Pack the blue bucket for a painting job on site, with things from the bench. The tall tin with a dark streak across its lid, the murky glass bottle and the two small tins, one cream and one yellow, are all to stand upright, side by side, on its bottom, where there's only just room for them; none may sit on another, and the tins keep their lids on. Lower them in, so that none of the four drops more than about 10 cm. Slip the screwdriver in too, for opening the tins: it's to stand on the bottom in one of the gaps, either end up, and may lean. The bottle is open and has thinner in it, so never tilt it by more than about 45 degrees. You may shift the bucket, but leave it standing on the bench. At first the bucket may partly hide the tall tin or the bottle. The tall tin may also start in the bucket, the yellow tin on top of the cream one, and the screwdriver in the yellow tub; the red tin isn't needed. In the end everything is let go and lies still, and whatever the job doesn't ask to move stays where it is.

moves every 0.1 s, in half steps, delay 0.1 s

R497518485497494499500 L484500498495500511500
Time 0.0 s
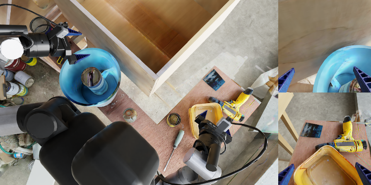C578 R592726270547557567581501442104e525722187 L447697345577556531539498408103e366655266

R493534468494486499500 L470500498491500523500
R494556441490480499500e514484392 L451500499488502537500
R491570426487474499500e517472371 L437500496484502544500
R489574409481472501500 L444498499487500538500
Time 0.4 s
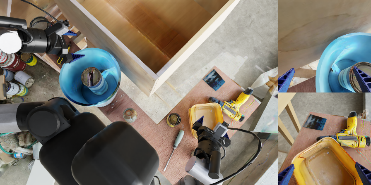C578 R590734263538559571589497454104e526720175 L439697345564572525539498408103e366647269

R488566407481470503500 L457498500490500528500
R490538399478470503500 L471500500493500519500
R488520390473470503500 L482498502496500512500
R483512389475466505500 L491500501497500507500
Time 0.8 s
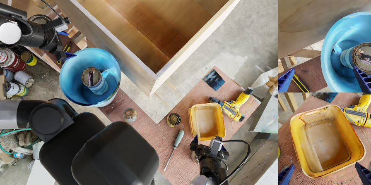C578 R586744244520571568597494477104e529712155 L431697344550584520539499408103e368638274

R479512389477464508500
R483514410481472508500
R488514431484478506500
R488510457491486504500
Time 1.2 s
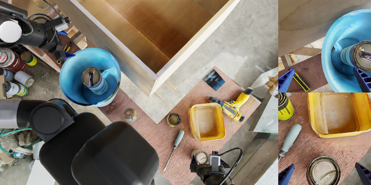C578 R581747225501581559600497503104e534702143 L431697345548585519539499408103e369637275

R494506473495492503500
R496502486
R503500493
hold
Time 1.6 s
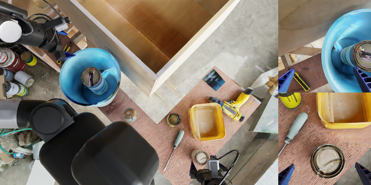C578 R579748220496582556600499509104e535699141 L431697345548586519539499408103e369637275

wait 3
R506512501 L508508480501510497500
R509524503 L518516462501520497500
R507544510 L530530437499530496500
R501554516 L537540422500540493500
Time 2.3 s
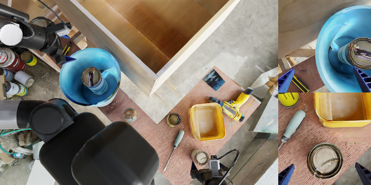C578 R581751220496583556600499509104e535700142 L433699339551585515529499404103e368639273

R496546515 L537550415500542493500
R496532512 L537554415500540493500
R497520507e499496496 L529548432500530493500e491564487
R498512504e503490491 L523540448499522496500e494568492
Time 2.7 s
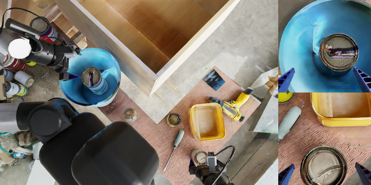C578 R581759223496583556600499509104e534703144 L439709323556583500500499400103e366646269

R497508499 L519524468499516496500
R497504502 L511514481499510496500
R498502501500502500460 L504508492e499528496
R498502501500502500460 L504502495e499524498
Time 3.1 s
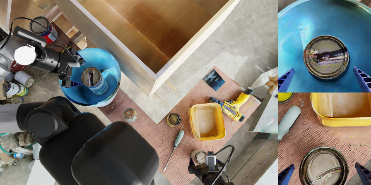C578 R581760223496583556600499508097e535702144 L441714317557582494491499400103e366654268

R498502501500500500469 L505498497
R498502501502500499485 L502500499
R498502501500500500485
R498502501500500500485e502494496
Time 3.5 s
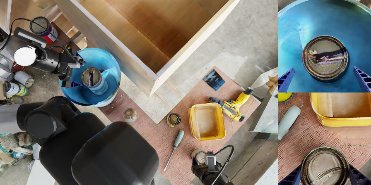C578 R581760223496582556600499508073e535701143 L442714316557582494491499400103e366656268

hold
hold
hold
hold
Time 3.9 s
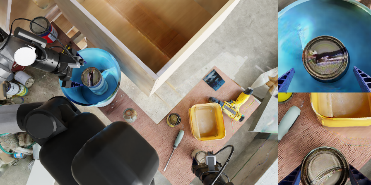C578 R581760223496582556600499508073e535701143 L442714316558581494490499400103e366657268

R498476501 L501518497
R496448501 L501534494
R469436526502482499490 L507554493
R440440547502466499490 L512568497e506554501
R417456563502458499490 L524546493e507554510
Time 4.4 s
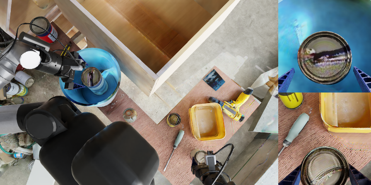C578 R576751226491583556599500516073e538699143 L442723316557582494491500400103e366659268

R409472566502456499490 L539516493
R400484562500456500490 L531504496
R399488558500458500490 L519500497
R393492548500460500490 L512500499
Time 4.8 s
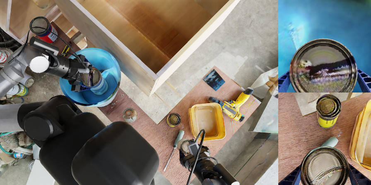C578 R557746238475583551589499545073e546699149 L447728315558581494491499400103e367666270

R390492540502460499490 L507500500e503520505
R383490530503458501490 L504500499e504522502
R385486522501458502490e534504547 L504498499
R397508516500462500490e528504541
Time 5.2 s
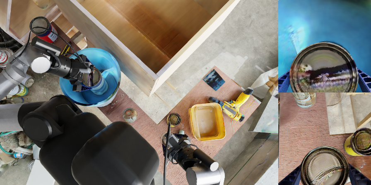C578 R534744245461582541572500569073e551703157 L449728315558581494490499400103e367668271

R411530514502466499490
R445550508501480502490
R481562503501494502490 Le504516499
R499556498 Le504520499
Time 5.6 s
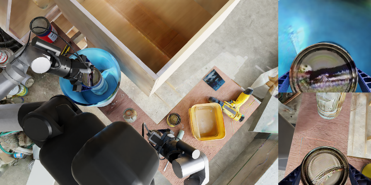C578 R521752248455582534558498582073e552705163 L449728315558581494490499400103e367668271

R494540499
R497524502e505494497
R497514502e512490497
R498506501 L500500500501500502477
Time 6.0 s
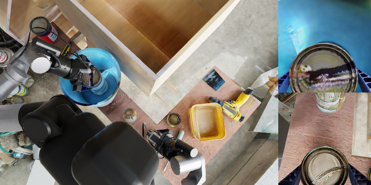C578 R520760247454582534558499581073e550705161 L449727315558581494490499400103e368671271

L500500500501500502477
L500500500500500500486e502508499
L498500501500500500486e502508499
L498500501500500500486
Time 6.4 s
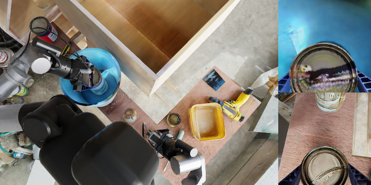C578 R520760247454582533558499581073e551705161 L449728315557582494490499400096e368671271

hold
hold
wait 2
R500498500500500500514 L500472500
R500498500500500500509 L500444500
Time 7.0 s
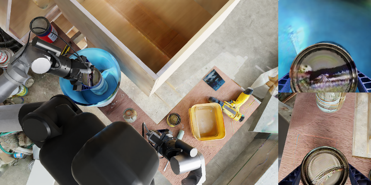C578 R520760247454582534558499581076e551705161 L448726315557582493491498400096e368670271

R500470500500500500505 L502408503
R502440499 L501386504
R525434490505516504500 L502378506
R546442479510532508500 L500378507
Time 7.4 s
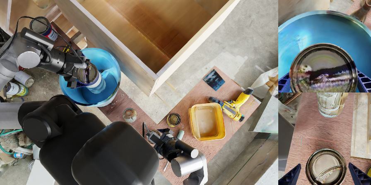C578 R520752247454581535560500580082e552703160 L449707314557582493490498401096e367665275

R556478469509542511460 L497380517503496501490
R558506468511546512460 L493380526502492499490
R557530459510548508466 L487386545503486498490
R556540455510548501485e402460419 L480394564503480498490
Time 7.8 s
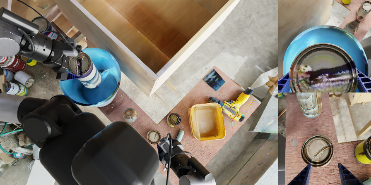C578 R531748242461574555580499559043e542696143 L447683318557582495494498400096e368655284

R547554452509548492495e388462433 L467412580502476499490e512438521
R543566449505548482500 L458428588501472497490e512442514
R520552441505550487500 L443452594499470498490
R503534433507550493500e374436467 L436466598501472497490
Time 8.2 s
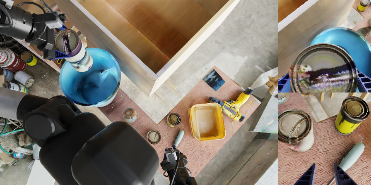C578 R541759233490571570595487527033e518688130 L439667334557582506512499401096e370644289

R491516426507550500500e408414468 L430486597502472499490
R483502425509546506500 L428500594499472498490e508470504
R481496429508542509500 L432536577499474498490e501480490
R481492433508540512500 L435566568499476498490
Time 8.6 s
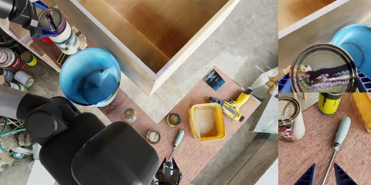C578 R541760220516565574599486492033e500673124 L425665354555582517531500405096e372640290

R479488437508538512500e529412478 L450596536497484499490
R479488437508534512500e554418480 L470608516499490498490
R475488452508524512500 L485616496
R481494457504522509500 L493618490500498500490
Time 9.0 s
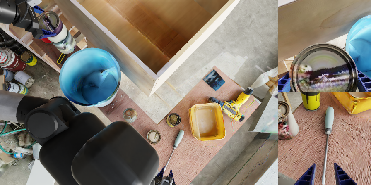C578 R538757208531561573593494465033e502657121 L415686361553582522541499409096e369644285

R488494472503516505500 L496618486
R489498481502508503500 L497618485
R493500490 L502602492e496558483
R497502495 L505588497e499558491
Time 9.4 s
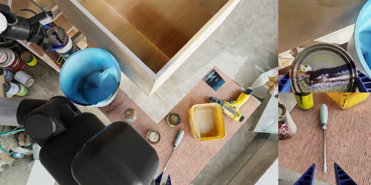C578 R536755203536560571590499455033e505652120 L412713358551583522541499409096e367654279

L510566501
L506556501
L505538504
L504528502
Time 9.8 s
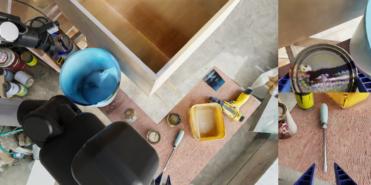C578 R536755203536560571590499455033e505652120 L413725357552582522541499409096e367662279

L505516504e504532495
L504510502e505532497
L506500506
L503498505
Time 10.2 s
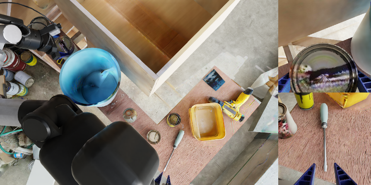C578 R536755203536560571590499456033e505652120 L413729357552582522541499409096e368666279

L502496503
L504496502
L504496502
L504496502
L504496502
L502496503
L502498503
L502498503
L502498503502498499514
L502498503502498499508
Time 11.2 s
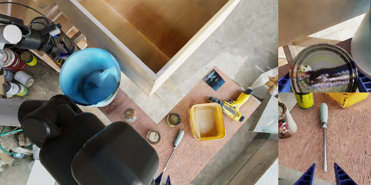C578 R536755203536561571590499456033e505652120 L413729358552582523541499409096e368667279

L501498502502500499506
hold
hold
hold
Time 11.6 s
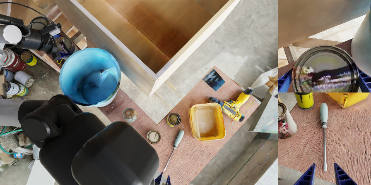C578 R536755203536561571590499456033e505652120 L413728358553582523541499409102e368666278

L500470500
L500440500
L524418479493504493500
L549410458484508487500
L572432439477512480491
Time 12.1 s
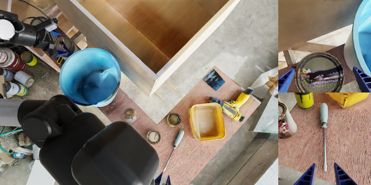C578 R536755203536561571590499456033e505652120 L417715355557580519540493409102e367663279

L588454424472514473490e503514512
L596464416470516470494e505524511
L597464415470516470500
L593470413471518474500
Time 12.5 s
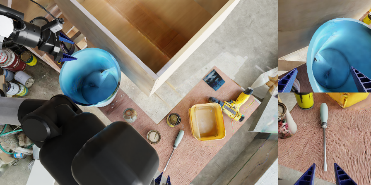C578 R536755203536561571590499456033e505652120 L436703339574568497527467409094e368664281

L593472409474522476500
L590476404480526477500
L588480402483530478500
L585484397484532480500
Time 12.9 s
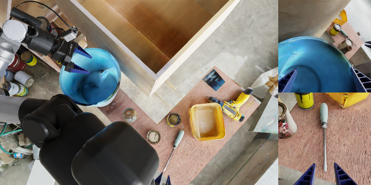C578 R536755203536561571590499456033e505652120 L455697320582551473504449414094e369668284

L583486394488536482500
L581490390492540484500
L578492390494542484500
L574494388497544485500
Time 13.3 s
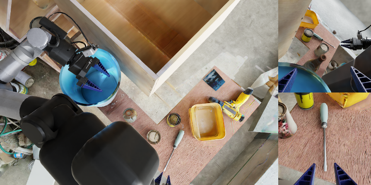C578 R536755203536561571590499456033e505652120 L472694298577537449475444421094e373672291

L571498387500544486500
L565506399502538489500
L561512411506534494500
L560520428509524496500e565482582
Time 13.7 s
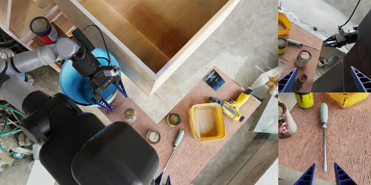C578 R536755203536561571590499456033e505652120 L486694277563531429449448432094e382674307

L560524438512518499500e568488572
L559534448514512503500
L564540455517506503500
L563546465517500508500
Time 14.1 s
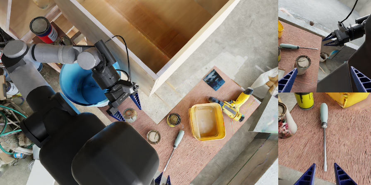C578 R536755203536561571590499456033e505652120 L500701266556538426442454432094e397673321

L562546470518498509500
L556546479520494508500
L552544484520492508500
L549546491518490509500
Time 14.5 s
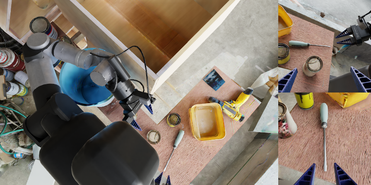C578 R536755203536561571590499456033e505652120 L515712261556554437450462422094e416677329

L549548494518488509500
L548554499519484511500
L549556501522482512500
L555564506524476515500
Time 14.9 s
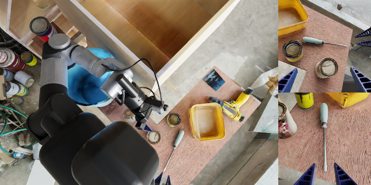C578 R536755203536561571590499456033e505652120 L525722262558565451462469413094e431682330

L560570510527474515500
L564578517531470518500
L565584521532466519500e615548437
L551570519526472517500e588538441
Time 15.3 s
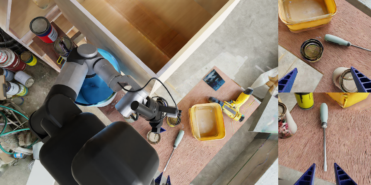C578 R536755203536561571590499456033e505652120 L539737265558579480485486402094e452691323

L537556516519478514500
L524536515513484508500
L514522507508492504500
L506512506504496502500
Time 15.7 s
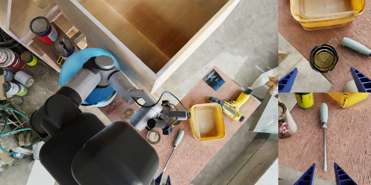C578 R536755203536561571590499456033e505652120 L546747268553585498500498400094e465696314

L501506502
hold
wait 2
L504510499500506500500
L513520498500514500500
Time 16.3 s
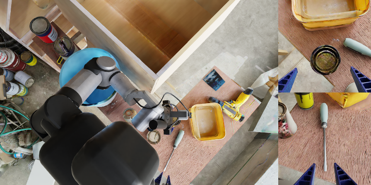C578 R536755203536561571590499456033e505652120 L547748268552585499500499400094e466696313

L517542500501512502500
L520558501501508502500
L513552498
L507538503
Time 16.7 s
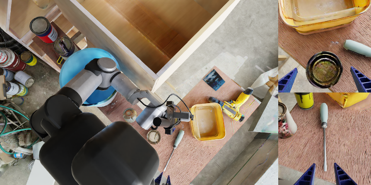C578 R536755203536561571590499456033e505652120 L551756268552585495493499400094e466697312

L504522499
L502514499e496512491
L501506497500500500460
L498502501500498500460
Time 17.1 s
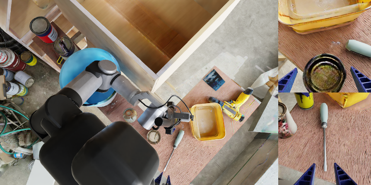C578 R536755203536561571590499456033e505652120 L552761268552586495492499400087e466699310

L498500501500500500472
L500500500500500500487
L500500500500500500487
L500500500500500500487
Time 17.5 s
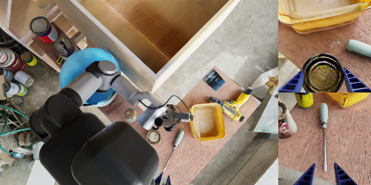C578 R536755203536561571590499456033e505652120 L552761268552586496493500400065e466699310

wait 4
L500474500
L497446499
L485410496498510497490
L467392493497518495490
L456386491496522493490e476472536
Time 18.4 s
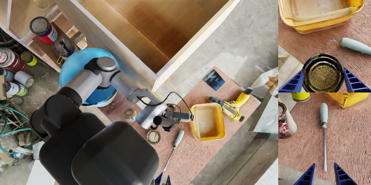C578 R536755203536561571590499456033e505652120 L548749267551586493488498401065e466695314

L448390487496526493490e472476533
L445394486496526493490
L444392489496526493490
L445392494496526491490
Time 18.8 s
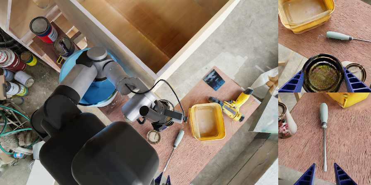C578 R536755203536561571590499456033e505652120 L536727264550584480470495405065e461688322

L443394497497524492490
L437398506498522494490
L436402516500520493490
L431414534501514494490
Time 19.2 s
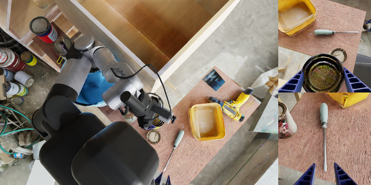C578 R536755203536561571590499456033e505652120 L522706264548582468453493412065e454678329

L428422546499510496490e410438534
L425442565501502497490e384446528
L427458578503496498490
L430476586506492501490
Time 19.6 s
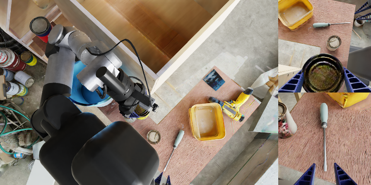C578 R536755203536561571590499456033e505652120 L505692275547581465447494415065e435668334

L433488593507486503490
L436498591504482502490e376488470
L437502586504480502490e382490461
L436506584504474502490
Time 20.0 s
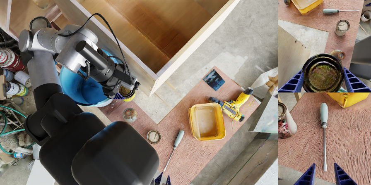C578 R536755203536561571590499456033e505652120 L491690293548583473455497411065e411667330

L432508582502470503490
L428512580501464502490e424528445
L427516578501458502490e420522435
L427522571501454502490
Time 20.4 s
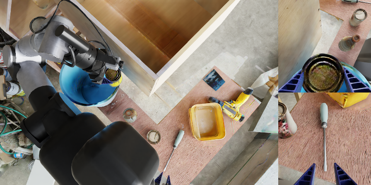C578 R536755203536561571590499456033e505652120 L477692310552585487477499403065e395672320

L431524563501454502490
L446528546501462502490e450514440
L459530535500472500490e448498441
L471526522499482503490
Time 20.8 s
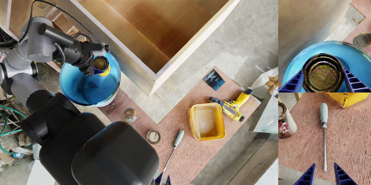C578 R536755203536561571590499456033e505652120 L465697322552585503507499400065e385678309

L486520512498490501490
L496508505
Le485486488
Le487482492
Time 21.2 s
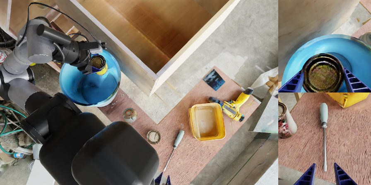C578 R536755203536561571590499456033e505652120 L462701325552585506513499401065e382679303

hold
hold
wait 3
L498526501
L495552503500496500490
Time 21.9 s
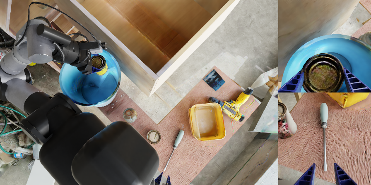C578 R536755203536561571590499456033e505652120 L462701325552585506513499401065e380678301

L493586500e473518439
L494604499500496500490e473518427
L490616492497496502490
L498614489
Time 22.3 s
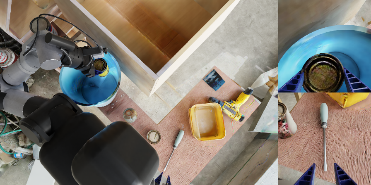C578 R536755203536561571590499456033e505652120 L461719327552585509516501401065e377683290

L501614490
L501614490
L501600490
L502586492
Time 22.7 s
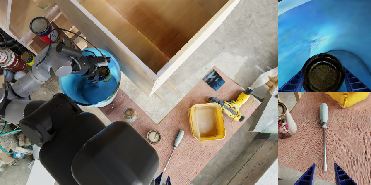C578 R536755203536561571590499456033e505652120 L460742327551585509516500401065e378691280

L501568494
L501556494
L502540496
L505530497
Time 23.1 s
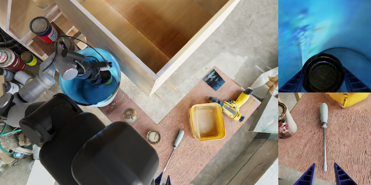C578 R536755203536561571590499456033e505652120 L460756326551586508516499401065e380695276

L504518499
L503510498e498498501
L503504498e497496502
L501502497
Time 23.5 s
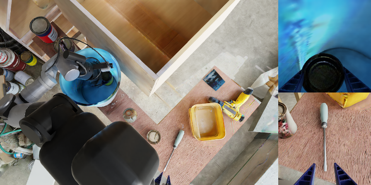C578 R536755203536561571590499456033e505652120 L460759326552585508516499401065e380696275

hold
hold
L502502499500498500514
L502502499500498500510
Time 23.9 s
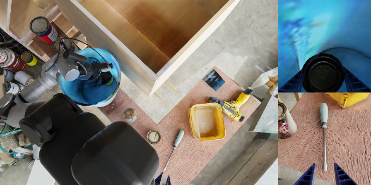C578 R536755203536561571590499456033e505652120 L460759326551585508517499401066e380696275

L502500496500500500506
hold
hold
hold
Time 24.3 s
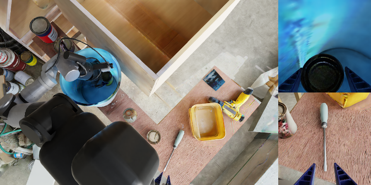C578 R536755203536561571590499456033e505652120 L460759326551585509517500401074e380696276

L501472497
L501442497
L502402499500504500500
L504380495499506498500
L511378488497514495525
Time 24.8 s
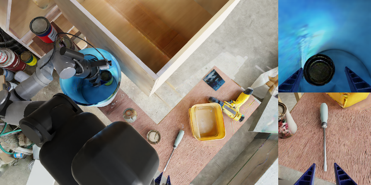C578 R536755203536561571590499456033e505652120 L461744324552585506516497401074e378691280

L518386476493520493525
L525398466489528491514
L532408454486536486500
L535426448483540485500
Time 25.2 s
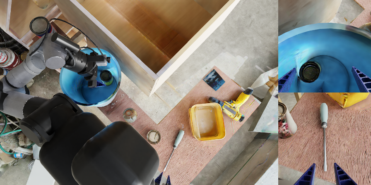C578 R536755203536561571590499456033e505652120 L465722316557581488497487401098e377683291

L539440443480542485500e519472560
L549450429478542486500e526470567
L557456420478542488500
L567468414484536494500
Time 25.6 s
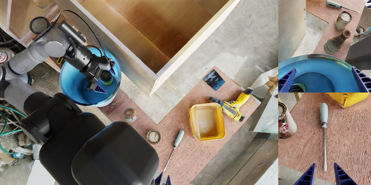C578 R536755203536561571590499456033e505652120 L474709302557571458466474410098e382678304

L573478412492530498500
L567490417497522502500
L562500427499514506500
L556506436502510506500
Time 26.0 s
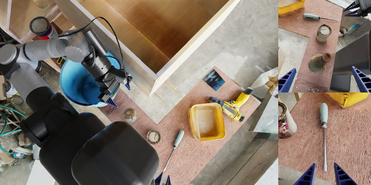C578 R536755203536561571590499456033e505652120 L489705285548567444451468419098e395672320

L553510443504508507500
L553520443508508504500
L555526439509510503500
L557542430514514503500
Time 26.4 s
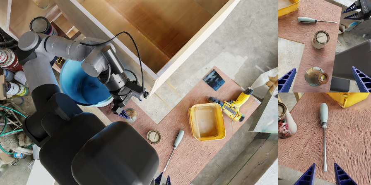C578 R536755203536561571590499456033e505652120 L501709273543572445449469420098e413672329

L559558429518516502500
L551576429519522499500
L549590433521524495500
L541602439524526496500
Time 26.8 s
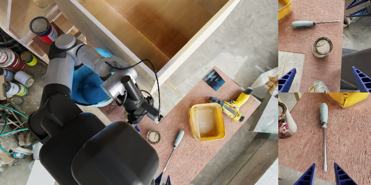C578 R536755203536561571590499456033e505652120 L513723259537578450439480423098e438683330

L534608443525528495500
L524592457520522494500
L514572467516518494500
L509548482511512498500
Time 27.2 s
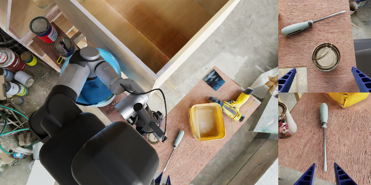C578 R536755203536561571590499456033e505652120 L520742249534584458426496433098e452693322

L504530488506506501500
L503512498
hold
hold
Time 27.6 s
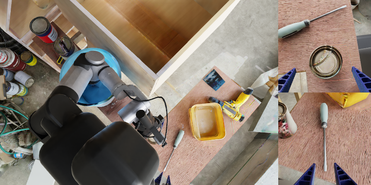C578 R536755203536561571590499456033e505652120 L521748247532586460424499436098e455696319

hold
L502510496502508499500
L504518492500514500500
L507538486498512501500
L512556485500508500500
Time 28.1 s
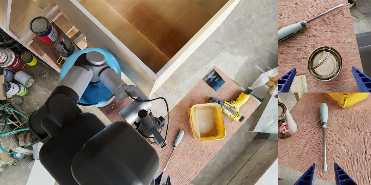C578 R536755203536561571590499456033e505652120 L522752246530585458419500442098e455697318

L504550488
L502536492
L503520493
L502512496
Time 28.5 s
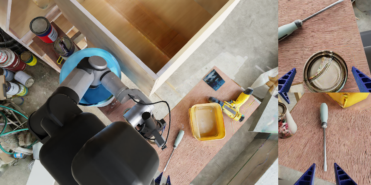C578 R536755203536561571590499456033e505652120 L523759244529586457418499443098e455700315

L502506499499500498460
L499504498500500500460
L498502501500500500472
L500500500500500500484
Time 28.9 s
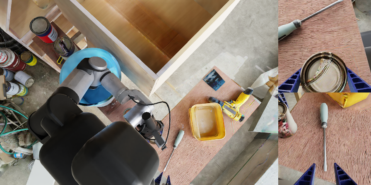C578 R536755203536561571590499456033e505652120 L523760243529585457418499443074e455701315

L500500500500500500484
L500500500500500500484
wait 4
L500472500
L499444503
L504406509501496497490
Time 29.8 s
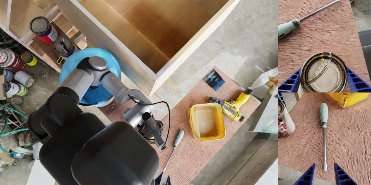C578 R536755203536561571590499456033e505652120 L522757243528586457418498443074e456699316

L499386520501492497490
L496378529499490496490
L491382537499488496490
L486386543499488496490
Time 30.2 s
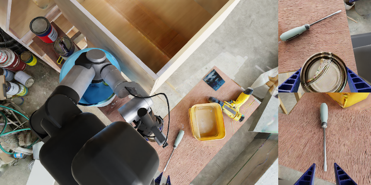C578 R536755203536561571590499456033e505652120 L520735248530586459422498437074e458692321

L479388548501488497490
L465400559502490496490
L455408566501492494490
L444424571501492497490
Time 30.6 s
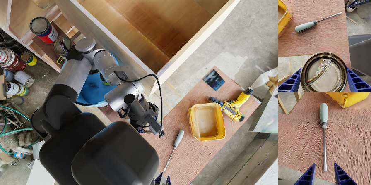C578 R536755203536561571590499456033e505652120 L513714259534586461427498432074e453681328

L439434575501494497490e395436537
L434444578e374438524
L433450579501494497490
L434462571501492497490
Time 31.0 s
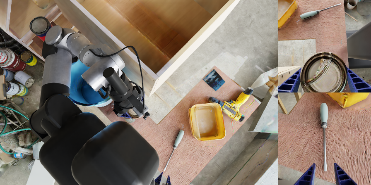C578 R536755203536561571590499456033e505652120 L499701275535586462429498430074e431670334

L438470566501492497490
L443476558499490498490
L446480556500488500490e407484466
L455486545500488500490e424484469
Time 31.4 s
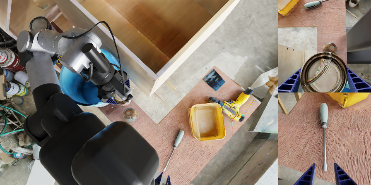C578 R536755203536561571590499456033e505652120 L485696287537586464432499427074e410667330

L467492534499488498490
L477496520499494498490
L488496511499496498490e473488485
L496496505e479480490
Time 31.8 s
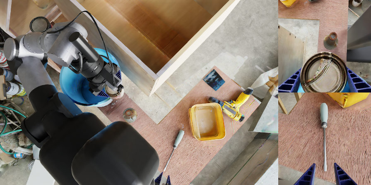C578 R536755203536561571590499456033e505652120 L479694293540586467436499423074e400667325

L499498503
hold
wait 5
L486500512500494500490
L471500522500488500490
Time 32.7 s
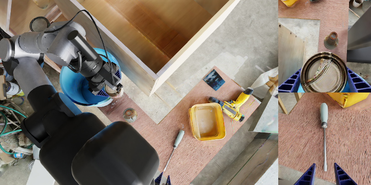C578 R536755203536561571590499456033e505652120 L478694294540585467438499422074e397666323

L450504536500478500490e451528456
L433506547500472500490e437532439
L435542544499474503490
L447574536498478501490
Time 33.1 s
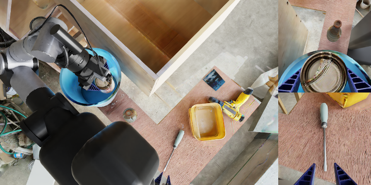C578 R536755203536561571590499456033e505652120 L467696302545585474451500413074e388673314

L470598513498488501490e455552412
L490608499e456524416
L492614488
L497612488
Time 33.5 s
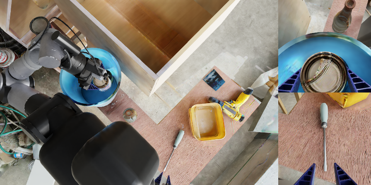C578 R536755203536561571590499456033e505652120 L462716307547586479458501409074e380684298

L499612488e482514445
L498612489e485506452
L493600493
L500584493
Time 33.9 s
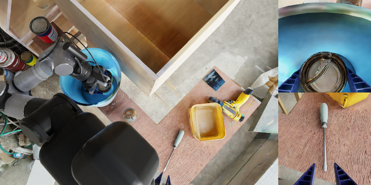C578 R536755203536561571590499456033e505652120 L462739306547586478457500410074e378689287

L501568497
L499556496
L501540497e496492501
L501528494e491484508
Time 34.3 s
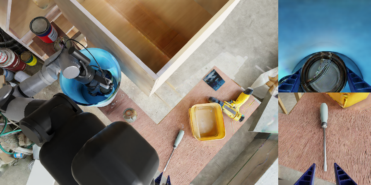C578 R536755203536561571590499456033e505652120 L462752307547586478458500409074e379693283

L498518494
L499512496
L501506497
Le496490505
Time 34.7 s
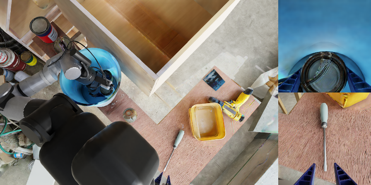C578 R536755203536561571590499456033e505652120 L462756306546586477458499409074e378691284

Le496490505
hold
hold
hold
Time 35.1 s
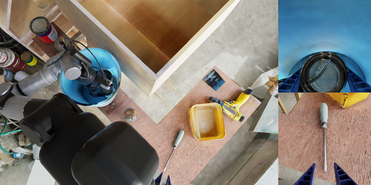C578 R536755203536561571590499456033e505652120 L462756306547586477458499409074e378690285

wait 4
L500500500500500500514
L500500500500500500509
L500500500500500500506
hold
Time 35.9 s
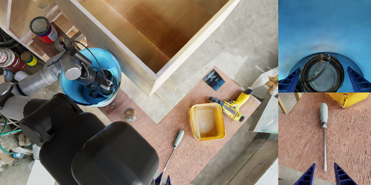C578 R536755203536561571590499456033e505652120 L462756306547585477457499410083e378690285

hold
hold
L498470501
L498438501
L487406516498494501500
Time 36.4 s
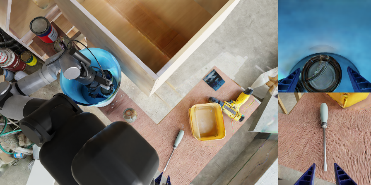C578 R536755203536561571590499456033e505652120 L462752305547585476458498409083e377688285

L476386528494488502500
L457388551489478502521e481442518
L443396565486470504521e482444512
L428412575491462504512
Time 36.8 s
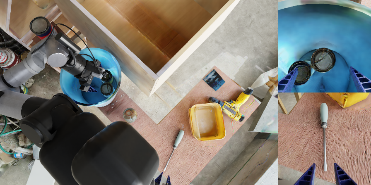C578 R536755203536561571590499456033e505652120 L456729311549584475468490406096e374679289

L423420578497460502500
L411432579503458501500
L406442582510458501500e478460457
L400460581512456499500e478460452
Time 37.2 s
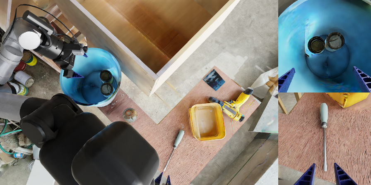C578 R536755203536561571590499456033e505652120 L439713327553584488497488401102e371672285

L394474583513456501500
L393498584511458502500
L397516584509460503500
L419524566505468504500e498492494
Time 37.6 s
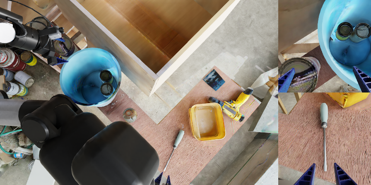C578 R536755203536561571590499456033e505652120 L418710345552585512527497404102e368668278

L440528550501478502500e498492501
L461524531499486503500
L476516518501490502500
L491506508
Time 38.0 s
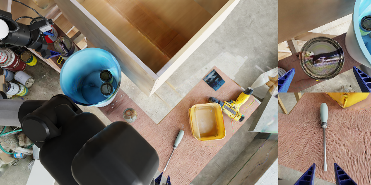C578 R536755203536561571590499456033e505652120 L407715354548585520541499409102e368667278

L497502502
hold
hold
L500518500
L499534498
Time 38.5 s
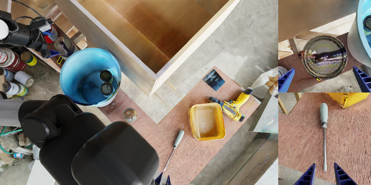C578 R536755203536561571590499456033e505652120 L407716355547585522542500409102e368668278

L506552498
L512562504
L523542506
L531518510
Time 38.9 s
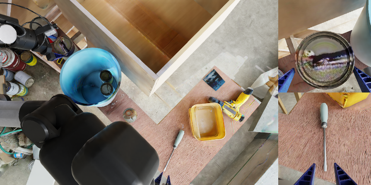C578 R536755203536561571590499456033e505652120 L408726355547585522542500409102e369671277

L527504511
L517502508
L511500505
L507500503
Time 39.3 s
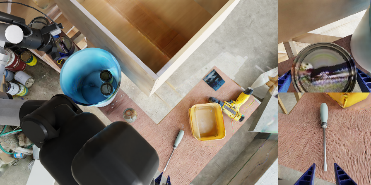C578 R536755203536561571590499456033e505652120 L412728357548585522542499409102e369673279

L504500502498502501478e504510507
L501500502498502501478e504510507
L501498502500500500486
L500498500502500499486
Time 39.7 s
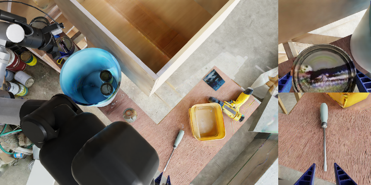C578 R536755203536561571590499456033e505652120 L413728357547586520541499409096e370674281

L500498500502500499486
hold
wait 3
L501472502
L501446502
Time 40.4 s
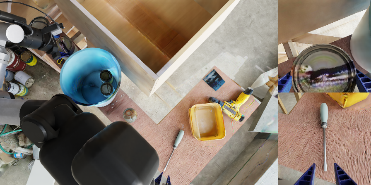C578 R536755203536561571590499456033e505652120 L413727357548585521541499409096e370673281

L501412504
L499392503
L499384506
L497386502
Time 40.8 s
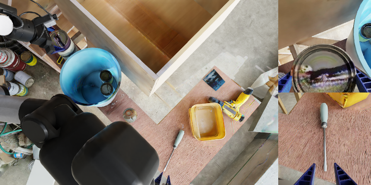C578 R536755203536561571590499456033e505652120 L413708357548585521541499409096e369665283

L498384504e501424519
L498384504e502416518
L497388502
L500386500
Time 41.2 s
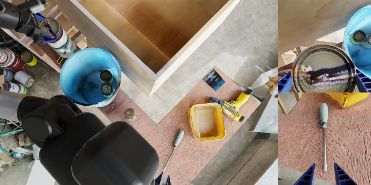C578 R536755203536561571590499456033e505652120 L413685357548585520541499409096e369652287

L519394482501506497490e513434513
L534404460501512497490e512438499
L550444438500520500490
L566472422502526499490
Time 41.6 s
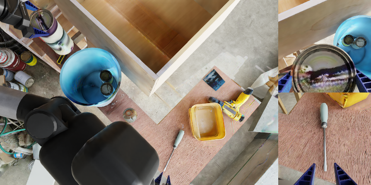C578 R536755203536561571590499456033e505652120 L418665350550585517535498406096e371641289

L571492412501528497490e492492470
L572496413502528496490e492490467
L568502415502528499490
L570500414502528499490
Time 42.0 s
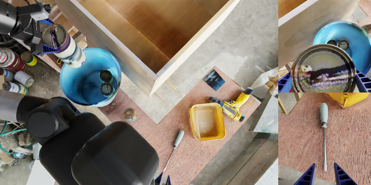C578 R536755203536561571590499456033e505652120 L433662332554584507515498401096e370640285

L554506430502524499490
L541514446502520499490
L524514467502512499490
L511512481499508498490
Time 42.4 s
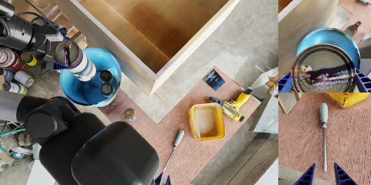C578 R536755203536561571590499456033e505652120 L443664318555583498498499400096e370641284

L504506492
hold
hold
hold
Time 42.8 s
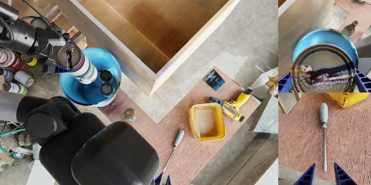C578 R536755203536561571590499456033e505652120 L444666317555583496496499400096e369643284

L502518492502504499490
L501536480500508500490
L495564472499514503490
L492582470501516502490
L486590468501516504490
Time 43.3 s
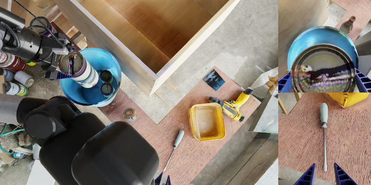C578 R536755203536561571590499456033e505652120 L444675312555583493488500401096e368647280

L485588471501516504490e492532460
L487588473498516504490e495532460
L485590471498514504490
L492592477498512501490
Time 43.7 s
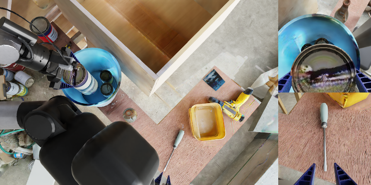C578 R536755203536561571590499456033e505652120 L440694307551585488477500403096e366655272

L497592485498510501490
L499580488498506501490
L501570490497504499490e507558493
L503556493497504499490e509562499
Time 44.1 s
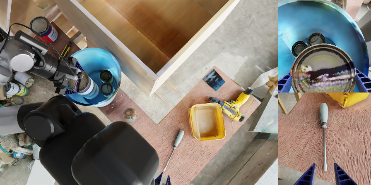C578 R536755203536561571590499456033e505652120 L439712305549586485472500404096e366663267

L506544494
L501532494500504500490
L501524494
L502514499e506524501
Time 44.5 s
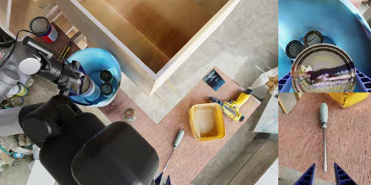C578 R536755203536561571590499456033e505652120 L439721304549586484469499405096e368671266

L501510497e507526503
L502504499
hold
hold
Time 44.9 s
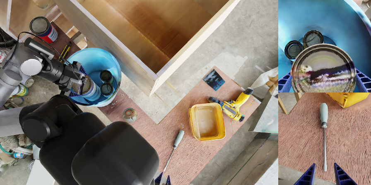C578 R536755203536561571590499456033e505652120 L439722304549585484469500405096e368674266

hold
L498500497
L498500494
L498500494500502500514
L498500497500502500508
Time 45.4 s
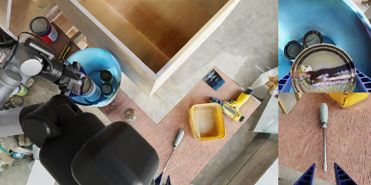C578 R536755203536561571590499456033e505652120 L439722304549585483469499405096e369674266

L497500499500500500506
hold
hold
L497502499
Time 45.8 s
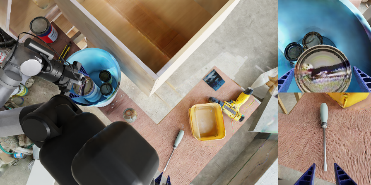C578 R536755203536561571590499456033e505652120 L440722304550585483468500405102e368674266

L497474499
L497444499
L525436505491502489500
L555436504480504477500
L583468505475510471468
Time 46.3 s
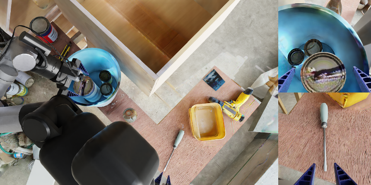C578 R536755203536561571590499456033e505652120 L444711303555581478467496406102e368672272

L596502503474514469468
L602512487483528478480e541548597
L603510477496540486500e555544615
L592506472507546493500
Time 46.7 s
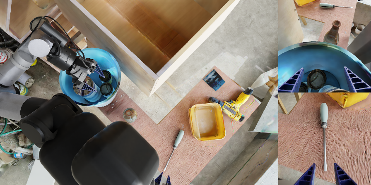C578 R536755203536561571590499456033e505652120 L464709302563565458452490413071e374675290

L579506471513546501500
L564508466516542506500
L551512465518538505500e576494584
L541516460517534508500e576508567
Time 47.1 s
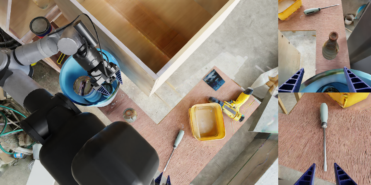C578 R536755203536561571590499456033e505652120 L479711296547570447427497431071e387672313

L537514458517532508500
L527518458519532507500
L524520457517528508500
L521522452519528511500
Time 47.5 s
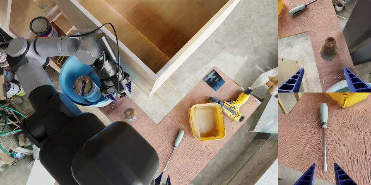C578 R536755203536561571590499456033e505652120 L486715288532579447414500449071e403672325

L519524446521530510500e607522534
L514522452520526508500e595522523
L508518458516520506500
L505514472511514505500
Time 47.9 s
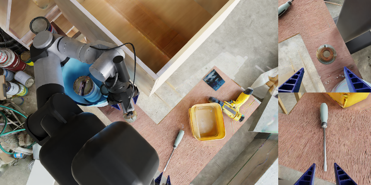C578 R536755203536561571590499456033e505652120 L490720277516588456406500466071e422675331

L502510482507508503500
L501506494
Le502490503
Le501490504
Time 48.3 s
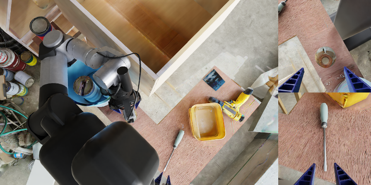C578 R536755203536561571590499456033e505652120 L490721275514589457405500469071e428676332

hold
hold
hold
R502514503 L498514494
R506526508 L498526489
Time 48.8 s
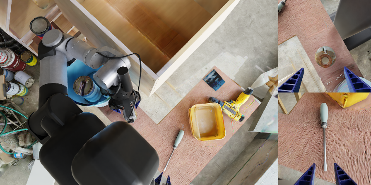C578 R536756203536561571590499456033e505653120 L490721275514590458405500469071e428676332

R507542514 L496544483
R509550520 L500558483
R510554522 L499548484
R510554522 L498534489
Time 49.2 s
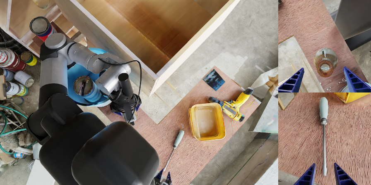C578 R538764206536561571590499456033e502662121 L491730273514590458405500469070e427680331

R507542517e481550515 L498520494
R504530514e485534513 L498512494
R506518506 L501506497
R505510504
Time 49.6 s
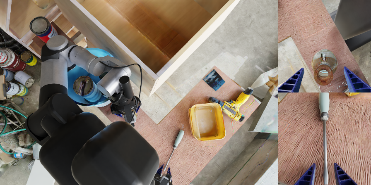C578 R539772209536561571590499456033e499672124 L490734272513590458405500470070e427683330

R501504502498500501468 L500502500499500503460
R498502501498500501468 L500502500499500503460
R503498501500502500483 L500500500500500500460
R503500501500500500495 L499500498500500500477
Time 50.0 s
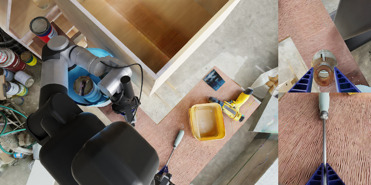C578 R539773209536561571590499456007e498673124 L490734272513590458405499470033e427683329

R503500501500500500495 L499500498500500500485
R503500501502500499495 L500500500500500500485
L500500500500500500485
hold
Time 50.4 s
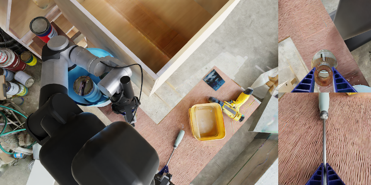C578 R539773209536561571590499456007e498673124 L490734271513590458405499470030e427683330

hold
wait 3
R500470500 L500472500
R500444500 L500444500
R495430518498486504495 L506410506501498497490
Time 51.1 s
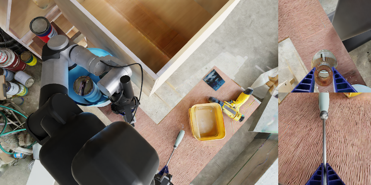C578 R539769209536561571590499455007e499671124 L490731271512590457405498470030e428681330

R490430536497474509495 L507388507501494497490
R490456557497460514495 L513380513498482494490
R485490568497448517495 L517378518496470491490
R489500570497446514495 L517380522495460489490
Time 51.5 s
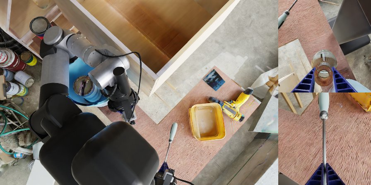C578 R535760218512565575597508477007e507666122 L490708272517588456408498461030e431669334

R489500565497448514495 L516380523493458490490
R484500559496454515495 L497388536494458492490
R486500555495460513495 L484396547496458491490e411428483
R485490553493466514495 L472424548497466492490e406450474
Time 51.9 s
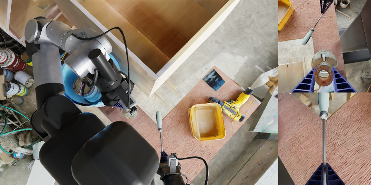C578 R532760231478567571597520511007e536675127 L490684278534585460424500435030e422656334

R484482552490468514495e584540564 L465446545498472494490
R480470549483476514495 L456464546499478496490
R479462548477482513495 L456472546499480496490
R478452546478486510495 L447476550499482496490e455534480
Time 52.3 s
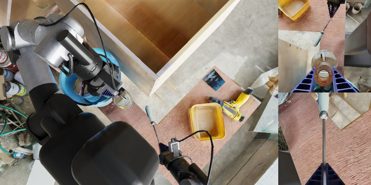C578 R528756240457570557590534525007e553683141 L482674287544584467438502422030e407652330

R476448543476494511495 L439478556499482496490e454534475
R476446536472498509495 L447484547501484497490
R477446530471500507495 L461488536501488497490
R480442528472504505495 L463488535500488500490e469508480
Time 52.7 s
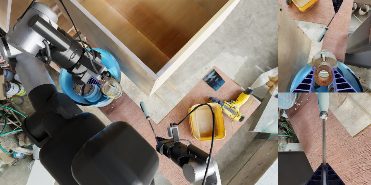C578 R523746248450576541586547518007e565688158 L471671297549583473447503415030e399659326

R481444525470508506495 L460490537500486500490e444492463
R481442522469510504495 L462494533500488500490
R483442521466512503495 L468494528498490501490
R482440519465514502495e521482606 L466494532499488503490
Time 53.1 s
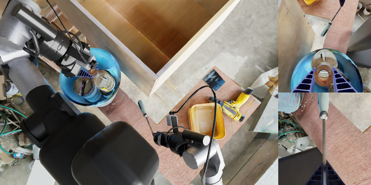C578 R518734252449582525585553499007e573688178 L463669304551583477454504411030e391659320

R481438518462516501495 L460496537499486503490
R484446516469514501495 L457498541501484504490
R492458513476512500495 L456500542499484506490
R494474506481508501495e513454537 L457502543500484507490
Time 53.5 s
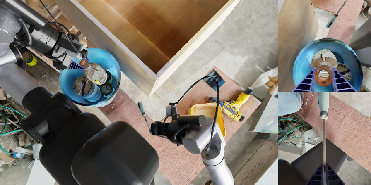C578 R514722255449585510582552475007e576683197 L455669312550585482462503408030e382655311

R496482505488504501495e515456522 L456506546498482508490
R501494502494504499495 L457512543498482508490
L457516543499480510490
L471514532500486507490
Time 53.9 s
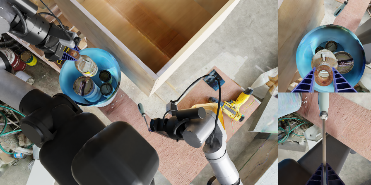C578 R514719256449586505581550469007e578677202 L446671321547588488474501404030e377651304

Re508480497 L483510518499492503490
Re508480497 L493506507e491484482
L497502502e493482486
hold
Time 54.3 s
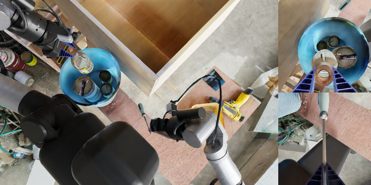C578 R514719256449586505581550468007e579675201 L443673325545589490478500402030e375649300

hold
hold
L492520510499498503490
L480542521499494503490
L481580515498494504490
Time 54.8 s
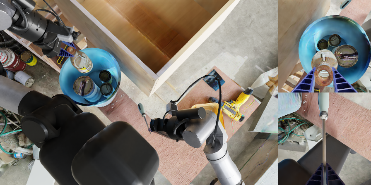C578 R514719256449586505581550468007e579675201 L441676326544589491480500402030e374649298

L488604508e475508445
L492614498e476504444
L489616495
L497616492
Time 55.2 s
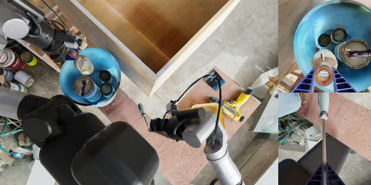C578 R514719256449586505581550468007e579675201 L439696329544590492482500402030e370652290

L500616493
L503600491
L505584487
L507566488e500536493
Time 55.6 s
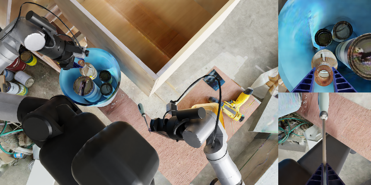C578 R514719256449586505581550468007e579675201 L439718328543590492482500402030e369657286

L505556489e501538494
L508540494
L505528497
L503516498
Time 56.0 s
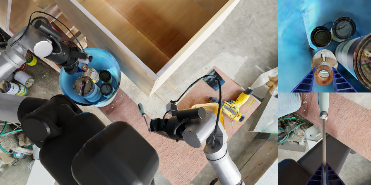C578 R514719256449586505581550468007e579675201 L440729327543590491482499402030e369663285

L502512499
L503506501e501516497
Le501514497
hold
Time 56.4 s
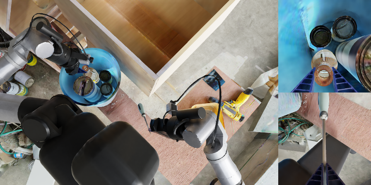C578 R514719256449586505581550468007e579674201 L440731327543590491482499402030e369664285

hold
hold
R493476512494506502495 L500506500
R487452523487514506495 L500510500
R479424541482522509495 L500506500500500500514
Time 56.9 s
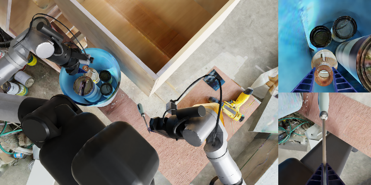C578 R512716257448585504579550464007e578673204 L440732327543590491482499402030e369665285

R471406551476528511495 L500502500502500499514
R466400557475530510495 L500500500502500499511e502516496
R465400555475532510495e485432561 Le502516499
R458402552476532507495e480428557 L503468501
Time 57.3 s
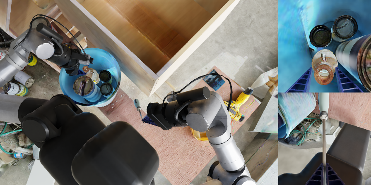C578 R505696266441581500565547440007e576664217 L440732327544590491482499402042e369666284

R452408551476532504495 L500438500
R440412547475530502495 L496414515499496503500
R436416548476530500495 L492404527497492502500
R428422546476530497495 L495408557499482498527
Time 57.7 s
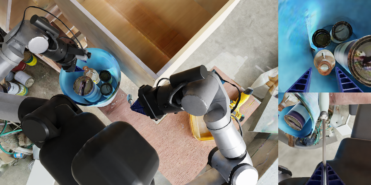C578 R494677276439579499547535419007e569650230 L440718328544590490484497401042e369663287

R422426545475532495495 L496416577500474493527
R416436544475536495495 L497436567502482492515
R414444544477540498495 L497452553504490495500
R421466536481542501495 L498468533503496498500
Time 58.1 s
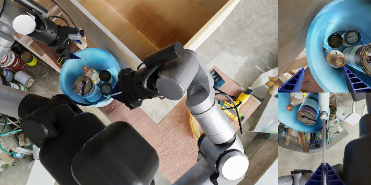C578 R477662285440580499525517405007e557636240 L439703341548588497498497400069e371658293

R429482531484544501495 L499480520
R437500525487542502495 L499492510
R441512523491538504495 L499496503
R455524516492530503495e492512510
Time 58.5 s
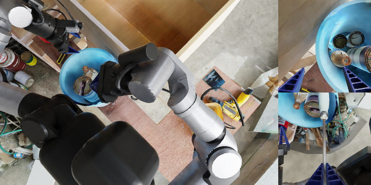C578 R461659291439579509492505400007e551630242 L439699345549587498499498400069e372656296

R468528510494522502495e495520513
R477520506497512502495
R489516505498508501495
R496512505
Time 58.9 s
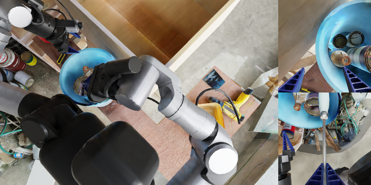C578 R455664293440579514478501402007e550631244 L439699345549587498499498400069e372656296

R499504503 Le497492495
Le497492495
hold
hold
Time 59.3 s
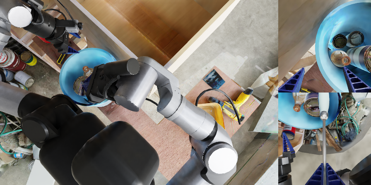C578 R455665293440579515477501403007e550632244 L439699345549587498499498400069e372655296

hold
R499526503
R497552502
R494586499497502499495
R492604498
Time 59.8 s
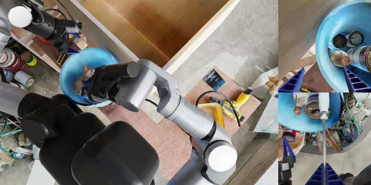C578 R454672295440579516476501403007e551636244 L439699345549587498499499400069e372655296

R492614496
R492612496497502499495e507570507
R493602497e504568507
R494592494
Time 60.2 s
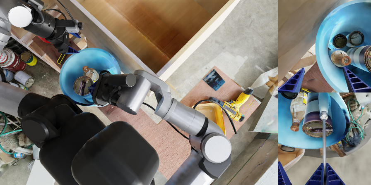C578 R453694295441579516474501403007e553647246 L439699345549587498499499400069e372655296

R496580498
R498576497
R498566497
R499560498
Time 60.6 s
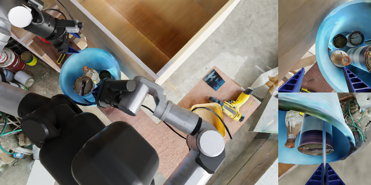C578 R452711295441579516474500403007e553656246 L439699345549587498499499400069e372655296

R498544501
R500536500
R500522500
R499516498
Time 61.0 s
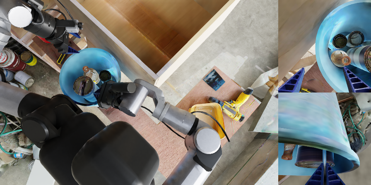C578 R452719295441579516474500403007e553661246 L439699345549587498499499400069e372655296

R498506501
hold
hold
hold
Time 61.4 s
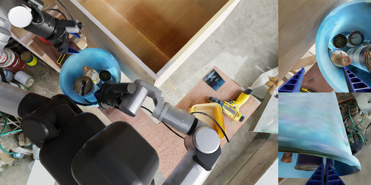C578 R452721295441579516474500403007e552662246 L439699345549587498499499400069e372655296

hold
R500500500500500500521
R500500500500500500521
R500500500500500500515
hold
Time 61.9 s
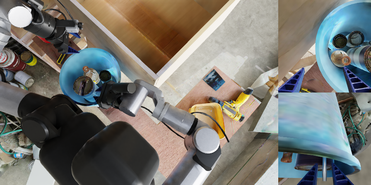C578 R452721295441579516474500403026e552662246 L439699345549587498499499400069e372655296

hold
hold
hold
R502474499
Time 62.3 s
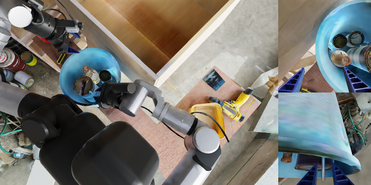C578 R452721295441579516474500403026e553662246 L439699345549587498499499400069e372655296

R505448497
R522418490503500501534
R540404480502500499534
R565422464502500499520
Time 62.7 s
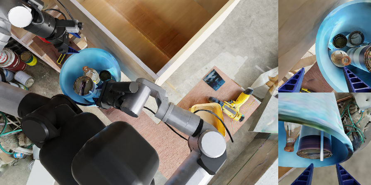C578 R455709293441579516474500403049e556657244 L439699345549587498499499400069e372655296

R582446450e569494434
R576470451e558508439
R555476463
R535486477
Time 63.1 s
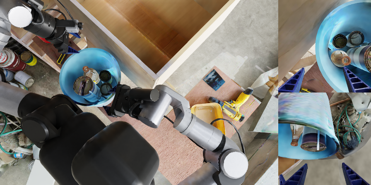C578 R470698285441579516474500404060e567654233 L439699345549587498499499400069e372655296

R522492485
R511496491
R505498497
hold
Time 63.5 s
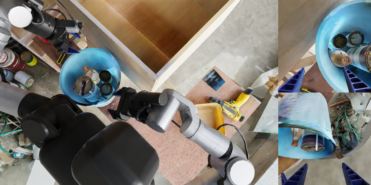C578 R474697282441579516474500403060e570653229 L439699345549587498499499400069e372655296

hold
hold
hold
hold
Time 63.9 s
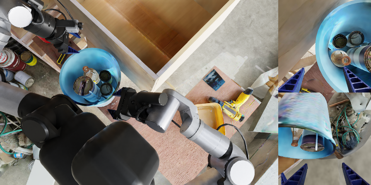C578 R474697282441579516474500403060e570653229 L439699345549587498499499400069e372655296

hold
hold
hold
hold
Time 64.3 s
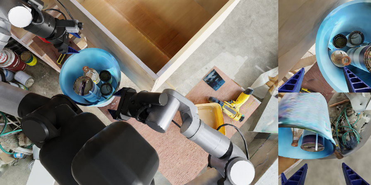C578 R474697282441579516474500403060e570653229 L439699345549587498499499400069e372655296

hold
hold
hold
hold
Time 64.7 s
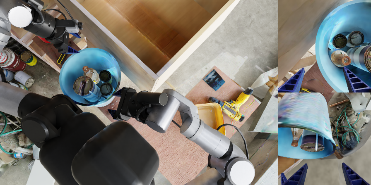C578 R474697282441579516474500403060e570653229 L439699345549587498499499400069e372655296

done
